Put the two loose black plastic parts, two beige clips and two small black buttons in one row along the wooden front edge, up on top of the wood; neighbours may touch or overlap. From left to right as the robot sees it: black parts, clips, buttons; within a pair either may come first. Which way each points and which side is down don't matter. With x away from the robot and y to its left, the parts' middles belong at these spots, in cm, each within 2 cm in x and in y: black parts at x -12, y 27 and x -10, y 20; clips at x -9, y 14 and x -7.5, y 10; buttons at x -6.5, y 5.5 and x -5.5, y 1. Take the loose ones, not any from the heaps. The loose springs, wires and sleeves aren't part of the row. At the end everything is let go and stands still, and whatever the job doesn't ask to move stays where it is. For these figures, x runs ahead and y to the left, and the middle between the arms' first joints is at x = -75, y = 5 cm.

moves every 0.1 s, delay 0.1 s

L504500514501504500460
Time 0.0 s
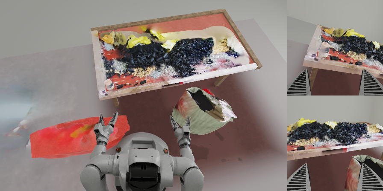C565 R575782333504536593600498497119e543734178 L437781342503539592594468511119e451733180

L508500528503508501460
L514503540503508500471e459550531
L516507543501506500500e457549537
L517511548500505501500
L518511552500504500500
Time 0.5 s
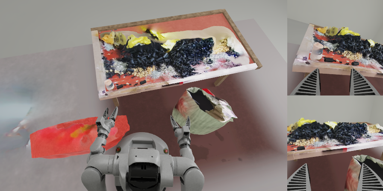C565 R575782333504536593600498497119e543734178 L442784356511538592595468502072e439752194

L518511557499502500500
L517512560498500502500
L518512562496498502500
L518512562494496502500
L519511562493495503500
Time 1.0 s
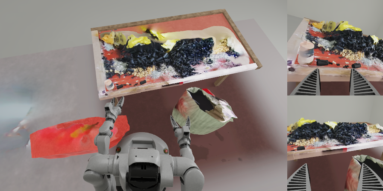C565 R575782333504536593600498497119e543734178 L451792380512543590595469502072e436773222

L520512562492494503500e518514586
L520514559490494503500e521505587
L521515557488494503500
L520515554487494504500
L520514551487494505500
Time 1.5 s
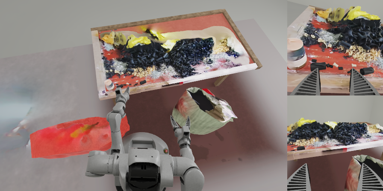C565 R575782333504536593600498497119e543734178 L461804409497561579596479519072e450777266

L517515546487494505500e517472573
L514515542487494504500e510467569
L508513537488494504500
L512511533489495503500
L511510525491496503500
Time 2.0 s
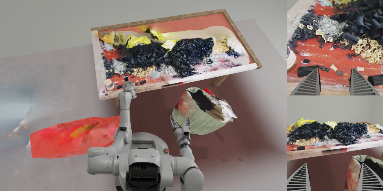C565 R575782333504536593600498497119e543734178 L467815427483577561594495533072e460764297

L509509519492496503500
L505509510494497502500
L504507505496499501500e494484517
L501504502e494493508
L497501501
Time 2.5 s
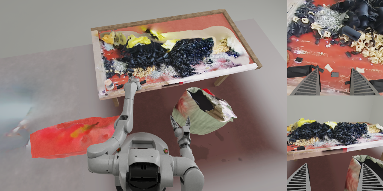C565 R575782333504536593600498497119e543734178 L470821432477583551593502538072e461752312

L499498501
hold
hold
L500503501500500500460
L500508500500500500460
L500512500500500500478
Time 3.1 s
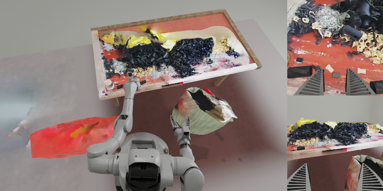C565 R575782333504536593600498497119e543734178 L470822433477583550592503538052e461751312

L500515500
L500516500
L499515500
L499510500
L499507500
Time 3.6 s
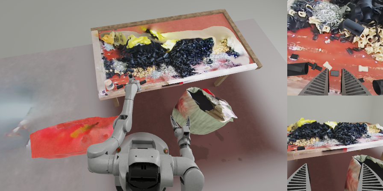C565 R575782333504536593600498497119e543734178 L471828433478584550593502538029e459751313

L499503501
hold
hold
hold
hold
hold
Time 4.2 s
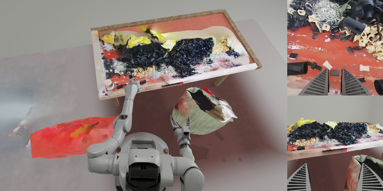C565 R575782333504536593600498497119e543734178 L471830433477584550592502538029e459751313

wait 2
L500502500
L500504500
L499506499
L499504500
L499504499
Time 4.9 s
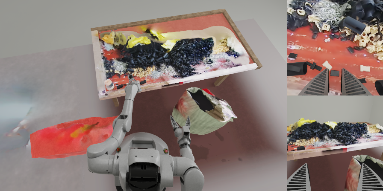C565 R575782333504536593600498497119e543734178 L470831433477583550593502538029e459751313

L500503499
L500502500
L500503499e494499502
L500502500e493499502
L497503499
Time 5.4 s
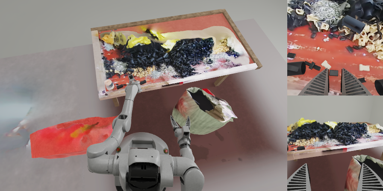C565 R575782333504536593600498497119e543734178 L471832433477583551593502537029e458751313

L499503498
L502502499
L502503499
L501503499
L500500500
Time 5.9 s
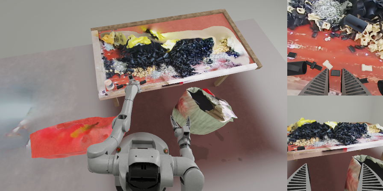C565 R575782333504536593600498497119e543734178 L470833433477583550592503538029e457751314

hold
L500500499
hold
hold
hold
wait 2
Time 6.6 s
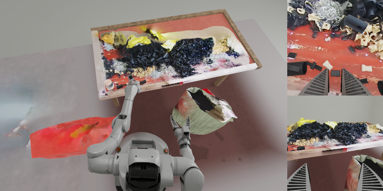C565 R575782333504536593600498497119e543734178 L470832433477583551592503538029e457751314

hold
L500500500500500500495
L500500500500500500495
L500500500500500500493
L500500500500500500493
L500500500500500500493
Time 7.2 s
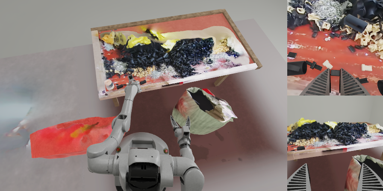C565 R575782333504536593600498497119e543734178 L470833433477583550593503538021e457751313

L500500500500500500493
L500500500500500500495
L502494500500500500495
L503489499500500500507
L515485496500502499500
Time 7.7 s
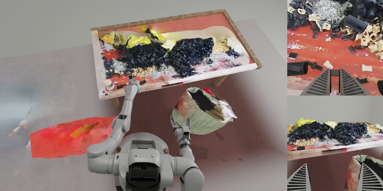C565 R575782333504536593600498497119e543734178 L470832433477583550592503538019e457751313

L526484493500504499500
L541484490500507500500
L550485488500509500500
L552489487500509500500
L549493487500509500500
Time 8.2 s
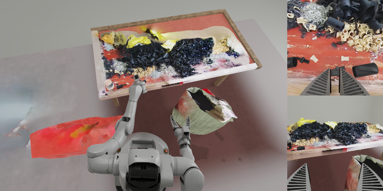C565 R575782333504536593600498497119e543734178 L483824429481583552595503530020e463752310

L542501489500508500500
L535508491500506500500
L521512494500504500500
L512513497
L504509500
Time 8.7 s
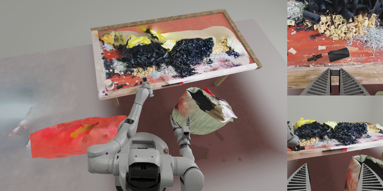C565 R575782333504536593600498497119e543734178 L503825424488583554598503518020e468752308

L501505501e494498505
L500501502500500501514e493498505
L495500502500499501511
L498499502501500500506
hold
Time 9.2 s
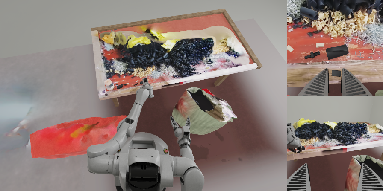C565 R575782333504536593600498497119e543734178 L503827424488583554598503518030e466752310

hold
hold
hold
L500494502
L498488503
L488484513502500501500
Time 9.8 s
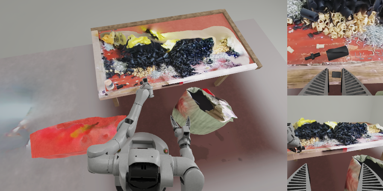C565 R575782333504536593600498497119e543734178 L503826424488583554598503518030e465752310

L479483523503501501500
L468486534504502502500
L463490540505503502500
L465504539505503502500
L468517535505503502500
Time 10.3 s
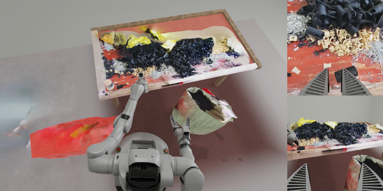C565 R575782333504536593600498497119e543734178 L493821438490579560599502514030e459747316

L479520521503502501500
L488515510
L496507504
L498501502e496496503
L499498502
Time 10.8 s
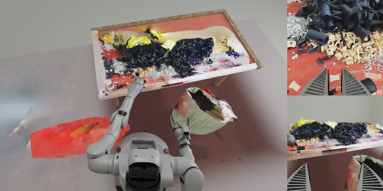C565 R575782333504536593600498497119e543734178 L488828446491577563599502512030e454742321

L495500501
L497500500
hold
hold
hold
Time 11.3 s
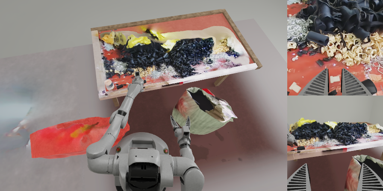C565 R575782333504536593600498497119e543734178 L487827446490577563599503512030e454741321

hold
L500505500
L500509500
L501509501
L501507502
L501504502
L500502502
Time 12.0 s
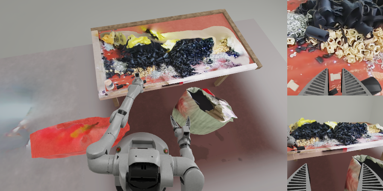C565 R575782333504536593600498497119e543734178 L487832446490578562599502512030e454740322

L501501502501501500495
L501500501501501500495
L499500501500500501493
L499500500500500501493e498495503
L500500500500500500493
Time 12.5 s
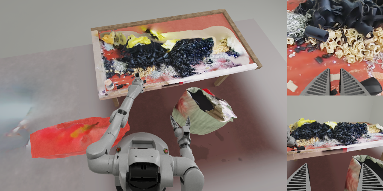C565 R575782333504536593600498497119e543734178 L488832446491577563599502511022e454739323

L496500501500500500495
L500500500500500500495
L501500500500500501507
hold
hold
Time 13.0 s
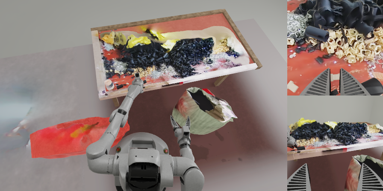C565 R575782333504536593600498497119e543734178 L487832446490577563599503512022e454738323

hold
hold
hold
hold
hold
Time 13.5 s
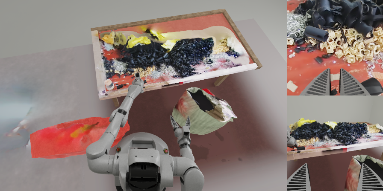C565 R575782333504536593600498497119e543734178 L487832446490577563599503512022e454739323

L500497498
L500494497
L503494488
L504493480498499499500
L507493471
L508491467499498499500
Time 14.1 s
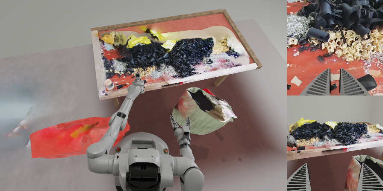C565 R575782333504536593600498497119e543734178 L488827442490577563599503513022e452746318

L508494465499497500500
L510496465
L509501471500498499500
L505505476
L503508485
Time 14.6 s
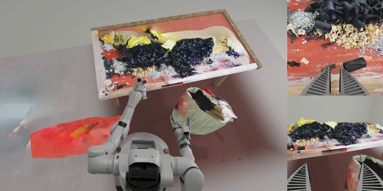C565 R575782333504536593600498497119e543734178 L490824427487577562598503517022e454759306

L502507492500499501500
L501504497e507503495
hold
L502502499500500499514
L500502499500501500511
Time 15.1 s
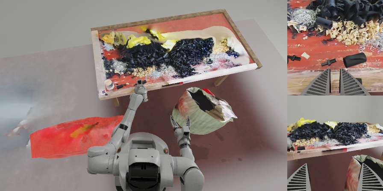C565 R575782333504536593600498497119e543734178 L491826425486577562598502519024e456762303

L498502499500500500506
hold
hold
hold
hold
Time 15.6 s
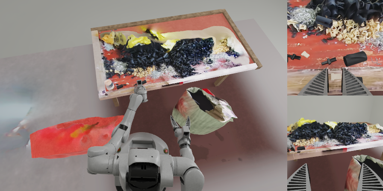C565 R575782333504536593600498497119e543734178 L490826424486577562598502519032e456761303

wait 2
L502492502
L503485504
L498482513500496499520
L493483521498492499520
L489490525497488498511
L487494527496486498500
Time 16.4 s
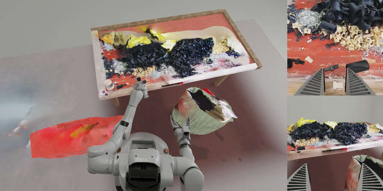C565 R575782333504536593600498497119e543734178 L488822429482579559596502526050e458756308

L488501516497490499500
L492502508498494500500
L495504501
L498500501
hold
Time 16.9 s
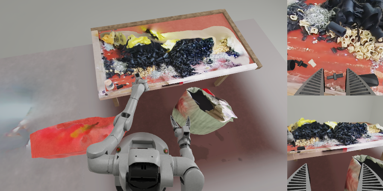C565 R575782333504536593600498497119e543734178 L484824434476582552592503538051e460745317

hold
hold
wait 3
L500505500501500501500
L499511500
L500518499
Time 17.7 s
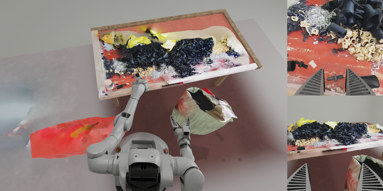C565 R575782333504536593600498497119e543734178 L483823434475581553592503539051e461745317

L499521499501501500500
L499515500
L498512499
L499507500
L499504500
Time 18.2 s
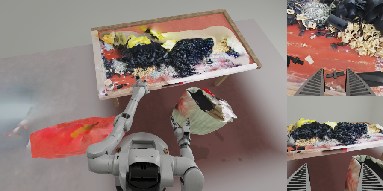C565 R575782333504536593600498497119e543734178 L484831434476581554592502538051e460746317

L500502501500500501495
L500502500500500500495
L501500501500500500493
L501500500500500500493
L500500500500500500493
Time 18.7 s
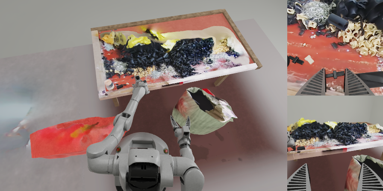C565 R575782333504536593600498497119e543734178 L483832434475580554592503538043e460745318

L501500500500500500493
L500501500500500500495
L495493494500502500495
L489485488499504500507
L483485481499507500500
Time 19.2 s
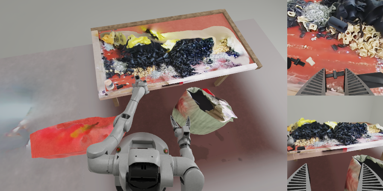C565 R575782333504536593600498497119e543734178 L483830434475580555593503538043e460747316

L481486480499508500500
L477494478499510501500
L477500478499511501500
L478505478499511501500
L480505479499511500500e477518477
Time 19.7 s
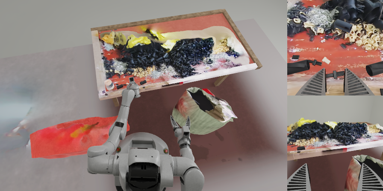C565 R575782333504536593600498497119e543734178 L474823426483580557597504523043e450761305

L483506481500510500500e478514479
L484507483500509500500
L490507487500507500500
L494505490500505500500
L501502495499503500500
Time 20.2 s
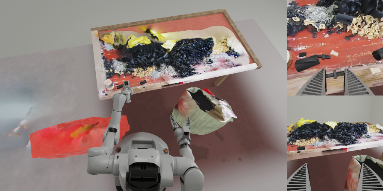C565 R575782333504536593600498497119e543734178 L466825419493580560600503507043e439767296

L503501498
L504500500500501499514
L503501499500501499510
L502501499500501499506
L502500500
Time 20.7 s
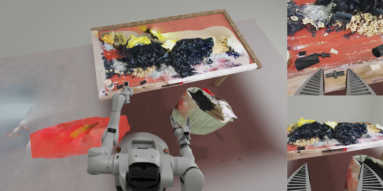C565 R575782333504536593600498497119e543734178 L466826418494580559600503505053e437767295

L502500500
hold
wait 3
L499494501
L498489502
L494486509500502501500
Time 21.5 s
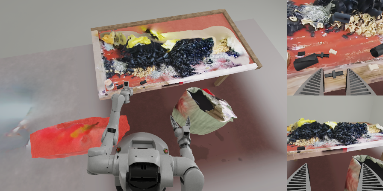C565 R575782333504536593600498497119e543734178 L466825418496580560600502504053e436766296

L491485515500506502500
L487491522499510502479
L484497526499513503479
L483503529499514502492e455454532
L484506532499514501500e461447533
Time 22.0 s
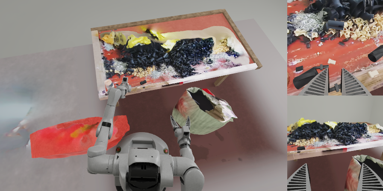C565 R575782333504536593600498497119e543734178 L466822426503581559599504489028e428759304

L480505531499512502500
L485502529499511501500
L492503521499508501500
L494503515499506501500
L497501508500503500500
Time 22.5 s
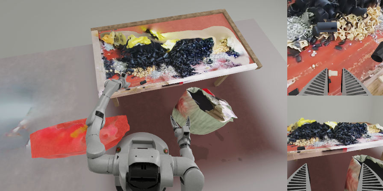C565 R575782333504536593600498497119e543734178 L466828437518583552594502465031e419737319

L494497506
L495498503
L497499502
L497499502
L497499502
L497499501
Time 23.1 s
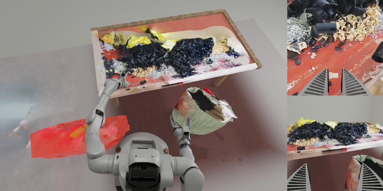C565 R575782333504536593600498497119e543734178 L466828438519583552593502463031e419735320

hold
hold
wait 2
L500505500
L500510500
L501512499
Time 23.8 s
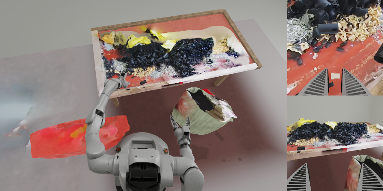C565 R575782333504536593600498497119e543734178 L465828439518583553593503464031e419735320

L502511499
L502508499
L502506499
L502504499500501500495
L502503499500501500495
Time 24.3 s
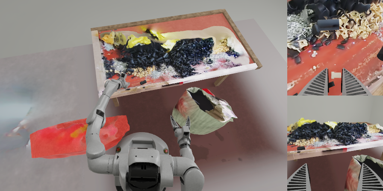C565 R575782333504536593600498497119e543734178 L465832439518583553593503464030e420736320

L501502499500500500493
L500502499499500500493
L501501499499500500493
L501500500500500500493
L501501499500500500495
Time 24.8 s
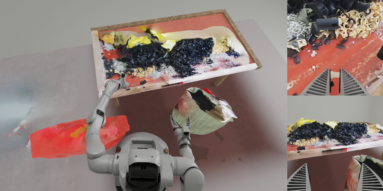C565 R575782333504536593600498497119e543734178 L465832439518583552593503463021e420735321

L501501499500500500495
L500500500500500500507
hold
L500496499
L500491499
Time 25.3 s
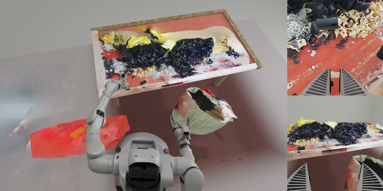C565 R575782333504536593600498497119e543734178 L465832439518583553593503463021e420736320

L507488491499501500500
L515487483
L525488475499503499500
L532491469499504499500
L532496469499504499500
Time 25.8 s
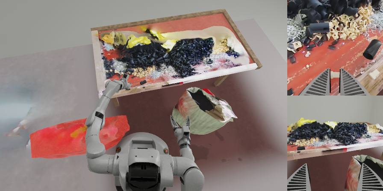C565 R575782333504536593600498497119e543734178 L471825433519583552592503461021e418739317

L532501470499504500500
L525505476499503500500
L521507482e497504495
L511505491500501499500e494496499
L499499502
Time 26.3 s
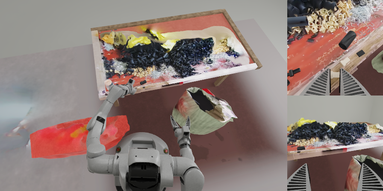C565 R575782333504536593600498497119e543734178 L483827421522584550590502457021e418745313

L497498503501500500514
L501498502501500500511
L502499501500500500506
L502499500e497495502
L502499500e497495502
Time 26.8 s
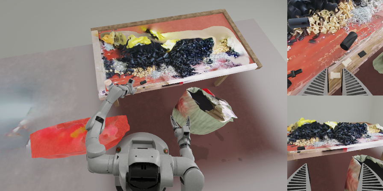C565 R575782333504536593600498497119e543734178 L482826422521583551590503457032e417745313

L498498503
hold
hold
hold
hold
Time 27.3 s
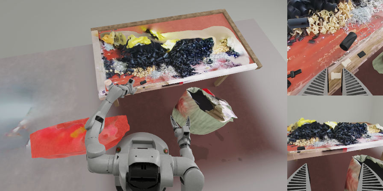C565 R575782333504536593600498497119e543734178 L483826422521583551590503457032e416743313

hold
hold
hold
L500495501
L498489503
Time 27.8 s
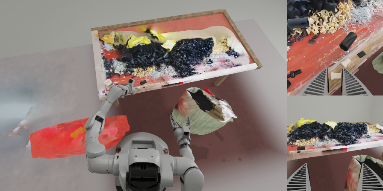C565 R575782333504536593600498497119e543734178 L483826422521583551590503457032e416743314

L485484511
L472482518500500501500
L457488525498500503520
L449494529497499503520e494454522
L450497530497499502511e500456522
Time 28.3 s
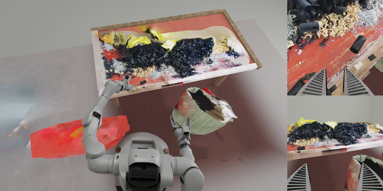C565 R575782333504536593600498497119e543734178 L473823428521585548590503456045e414734318

L454498530498499502500
L471502518498499501500
L487502508
L496502502
L499502500
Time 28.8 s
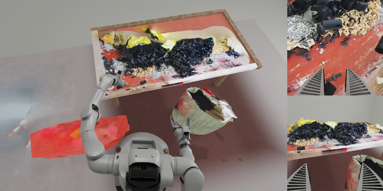C565 R575782333504536593600498497119e543734178 L458824437519587545590502457050e416722325

L498501500
L498501500
hold
hold
hold
hold
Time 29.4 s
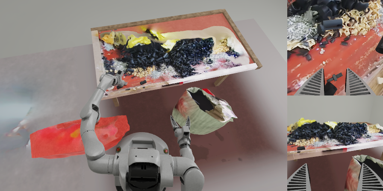C565 R575782333504536593600498497119e543734178 L458824437519587545590502457050e416722325

hold
L501505499499500501462
L501509499499500500462
L503511500500501500481
L501513501501500500506
L501513500
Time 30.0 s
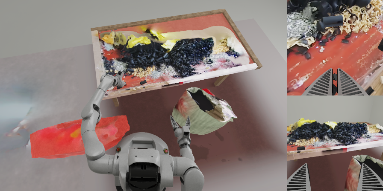C565 R575782333504536593600498497119e543734178 L458828437519588544590503457011e418722325

L500511500
L502507500
L503505500
L503502503500499500500
L502501505499497500500
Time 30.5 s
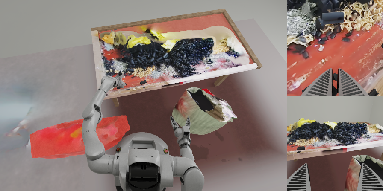C565 R575782333504536593600498497119e543734178 L458831437519587545590503457012e420723326

L501501508499495500500
L499500511500493500500
L497500511500492500500
L497501510500492500500
L497501509500493500500
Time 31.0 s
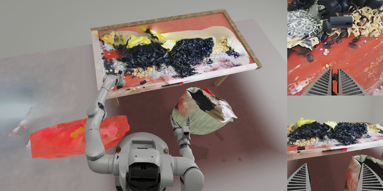C565 R575782333504536593600498497119e543734178 L457831442514587547594503467012e426722328

L495502506499494500500
L495499501499497500500
L495496497
L498498493499496500540
L504500492499492498540
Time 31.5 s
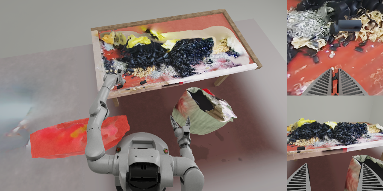C565 R575782333504536593600498497119e543734178 L454831444510587547596504473012e429720330

L508504491501486498522
L508505491502481499500
L509507489502480500500
L510504492503480499500
L506498498504484499500
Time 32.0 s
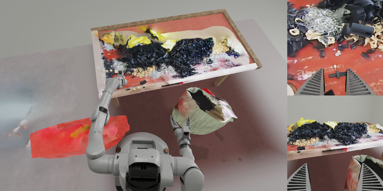C565 R575782333504536593600498497119e543734178 L453829442497586552600504500051e426733324

L502496500503488500500
L502496501501494500500
L505498500
L503499500e501504498
L503499500
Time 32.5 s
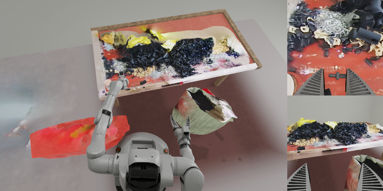C565 R575782333504536593600498497119e543734178 L453828442487583554598504519051e429740321

L505502497
L503502498
hold
hold
hold
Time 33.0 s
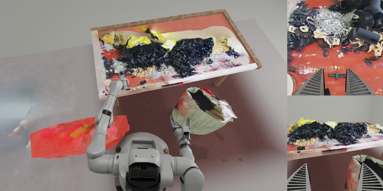C565 R575782333504536593600498497119e543734178 L453828441487583554598503518051e430740321

hold
hold
hold
hold
L501504500500502500500
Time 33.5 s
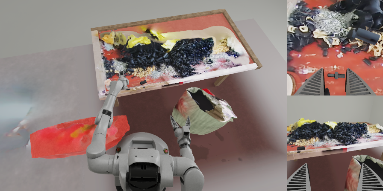C565 R575782333504536593600498497119e543734178 L454828441487583554598503518051e430740321

L503508501500504500500
L500510500500503500500
L498508500
L497505501
L498505500
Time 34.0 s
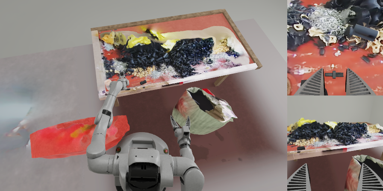C565 R575782333504536593600498497119e543734178 L455831441490584554599502514051e430740321

L499503501501500501495
L499502501501500501495
L499501500500500500493
L500500501500500500493
L499500501500500500493
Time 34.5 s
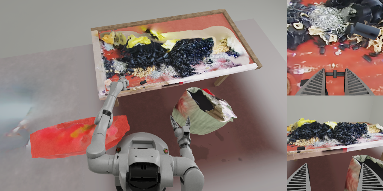C565 R575782333504536593600498497119e543734178 L455832441490583554599503514044e430740321

L500500501500500500493
L500500500500500500495
L500500500500500500495
L499492499500499500507
L497485498
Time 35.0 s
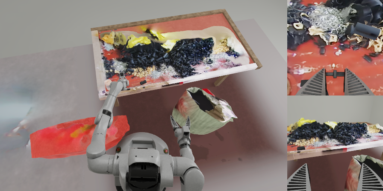C565 R575782333504536593600498497119e543734178 L454832442489583554599503515043e429741320

L496483484499502500500
L494484471498504500500
L492489458498505500500
L492493451499506500500
L492504449499507501500
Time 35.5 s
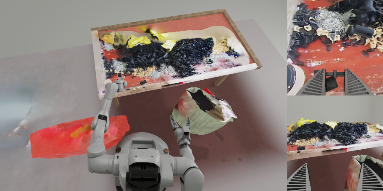C565 R575782333504536593600498497119e543734178 L451822431492583554599503511043e422748312

L493512451499508501500
L496514462499506500500
L498513473500504500500
L501508487
L501503497
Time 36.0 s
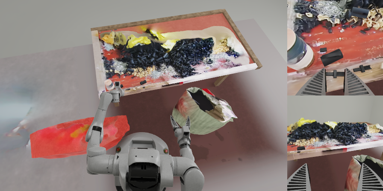C565 R575782333504536593600498497119e543734178 L449826414496583555600503501043e413757297

L501500501501500499514
L501500501500500499510
L499500500500500500505e495495501
Le495495502
L498499501
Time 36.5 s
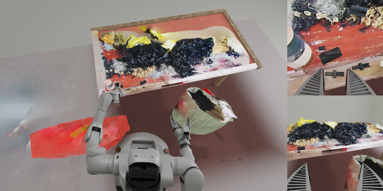C565 R575782333504536593600498497119e543734178 L449826414497583555600503501052e412757296

hold
hold
hold
hold
hold
hold
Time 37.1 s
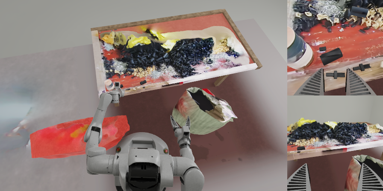C565 R575782333504536593600498497119e543734178 L449826414497583555600503501052e411757297

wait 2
L502495500
L505490501
L509486508501496498482
L512483515501491497482e528509511
L506487524501482497493
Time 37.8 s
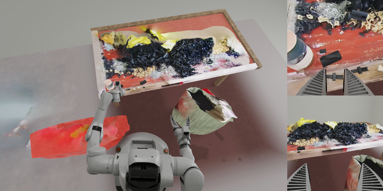C565 R575782333504536593600498497119e543734178 L450823415496583556600503503041e413757298

L502491529501478498500
L504501527500476498500
L495501531501475499500
L486507528501477500500
L488513524501480501500
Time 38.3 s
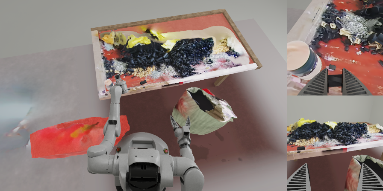C565 R575782333504536593600498497119e543734178 L443821429473582551589502545032e442759307

L490513513500487501500e517483517
L494509505500493501500e513491508
L504504502
L502501501
hold
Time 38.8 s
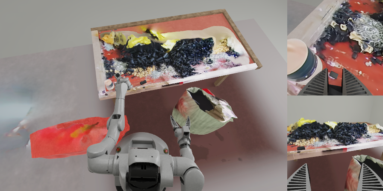C565 R575782333504536593600498497119e543734178 L440826433463581545580503560032e448753313

hold
hold
hold
hold
L496508500500500500476
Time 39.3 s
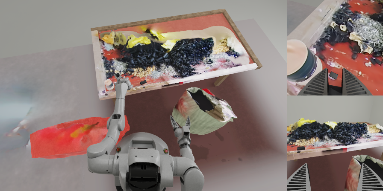C565 R575782333504536593600498497119e543734178 L440826433463581545580503559032e448753313

L493516500500500500476
L493515499500500500492
L497511499500500500507
L499507500
L499506500
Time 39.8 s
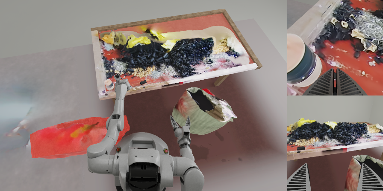C565 R575782333504536593600498497119e543734178 L438831433464581546580502559006e447753313

L502502503e506497503
L505500504e507495505
L512500506
L513500508
L512500508
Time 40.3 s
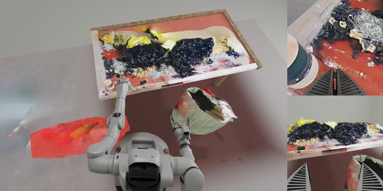C565 R575782333504536593600498497119e543734178 L439831435463581546580503560006e448750315

L512500508
L510501506
L510502504
L505499500
L502496497
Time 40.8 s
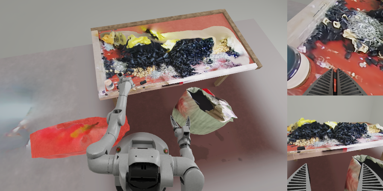C565 R575782333504536593600498497119e543734178 L444831438463581546580503560006e449744320

L498495496499503500524
L498497496498507500523
L496499497498513500513
L495500498498516499500
L495501497498518499500
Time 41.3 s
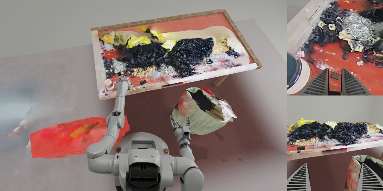C565 R575782333504536593600498497119e543734178 L443828439469581549587503549029e447749317

L498500499498519500500
L501500498498515500500
L504499498498510499500
L504499498499505499500
hold
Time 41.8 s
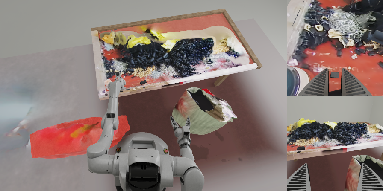C565 R575782333504536593600498497119e543734178 L444828439483583553596503526029e438751315

hold
L502501499
L502501499
hold
hold
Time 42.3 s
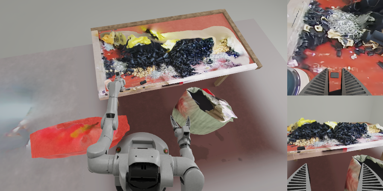C565 R575782333504536593600498497119e543734178 L444828439483583553597503525029e437751315

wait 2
L499505499
L498510498
L497511498
L498510499
L498507500
L497505501
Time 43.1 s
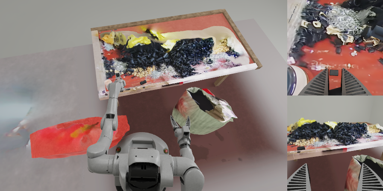C565 R575782333504536593600498497119e543734178 L445831439485583553597502525029e437751314

L497503501500500501495
L497501501500500501495
L497499501500499501493
L497499501501499500493
L497499502501500500493
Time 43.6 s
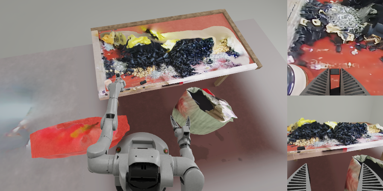C565 R575782333504536593600498497119e543734178 L445833438484584553597503524021e437751314

L497500501500500500493
L497500501500499501495
L499499500500500500495
L501500500500500500507
hold
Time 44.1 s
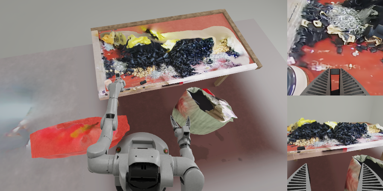C565 R575782333504536593600498497119e543734178 L444832439484583553597503525019e437751314

hold
hold
hold
L507492499
L514483498500501499500
L533478495500503498500
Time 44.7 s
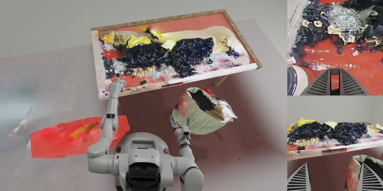C565 R575782333504536593600498497119e543734178 L444832439483583553597503525019e437751314

L546478491500503498500
L561483488500504499500
L568488487500505499500
L574494487500505499500
L574496488500505499500
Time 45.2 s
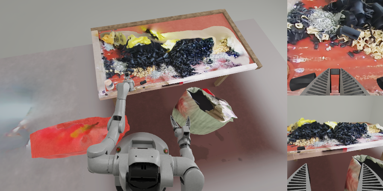C565 R575782333504536593600498497119e543734178 L469822433487583554598502520019e450754312

L573497491500504499500
L570498492500504500500
L564497495500504500500
L557496497501503500500
L545502498501502500500
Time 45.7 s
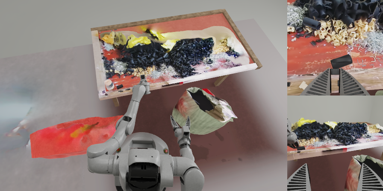C565 R575782333504536593600498497119e543734178 L502821428491583554599502514019e464750312

L538508498500502500500e509481512
L523513499e502484512
L508514501
L501510501
L502505500
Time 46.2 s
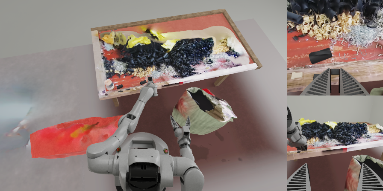C565 R575782333504536593600498497119e543734178 L514827427491583555599503512019e469743316

L501501501500501500514
L500501501500501500511
L500500500500500500506
Le496497503
Le496497503
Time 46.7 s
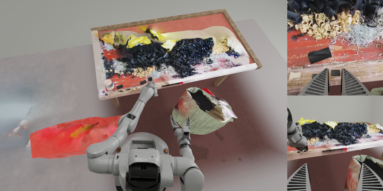C565 R575782333504536593600498497119e543734178 L515827427492583555599502511030e468743316

L495500502
hold
L502500500
L502500500
hold
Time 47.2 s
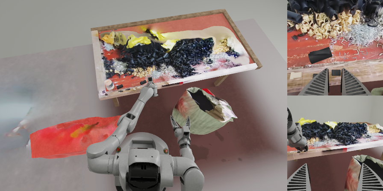C565 R575782333504536593600498497119e543734178 L514827427491583555599503511030e467742317

hold
hold
hold
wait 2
L500497499
L499493499
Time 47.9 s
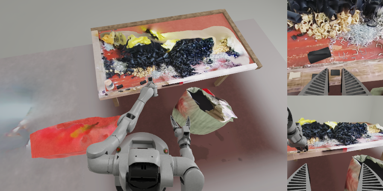C565 R575782333504536593600498497119e543734178 L515827427492583555599503511030e467742317

L499485496500503500500
L498480494499505500500
L498478491499509500519
L498477489500512501519
L498482489500511501510
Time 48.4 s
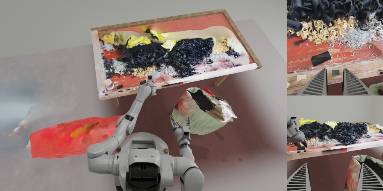C565 R575782333504536593600498497119e543734178 L515819426495583555600502505038e465746315

L500487491500510500500
L501493494500507500500e489503501
L501497496500504500500
L497499499
hold
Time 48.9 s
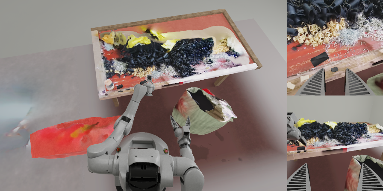C565 R575782333504536593600498497119e543734178 L515813423503583556600503490047e460750314

hold
hold
hold
hold
hold
hold
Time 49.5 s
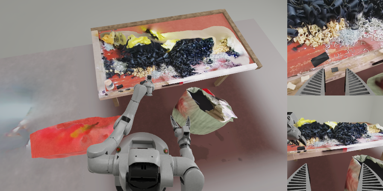C565 R575782333504536593600498497119e543734178 L515812422503583556599503490047e460750314

hold
hold
hold
hold
hold
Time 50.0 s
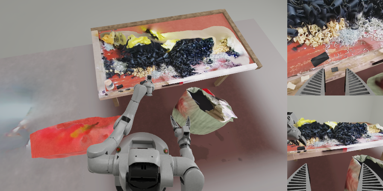C565 R575782333504536593600498497119e543734178 L515812422503583556599503490047e460750314

hold
hold
hold
hold
hold
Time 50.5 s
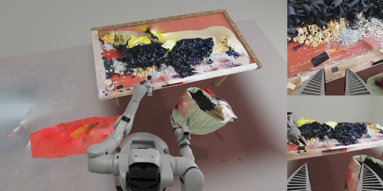C565 R575782333504536593600498497119e543734178 L515812422503583556599503490047e460750314

done
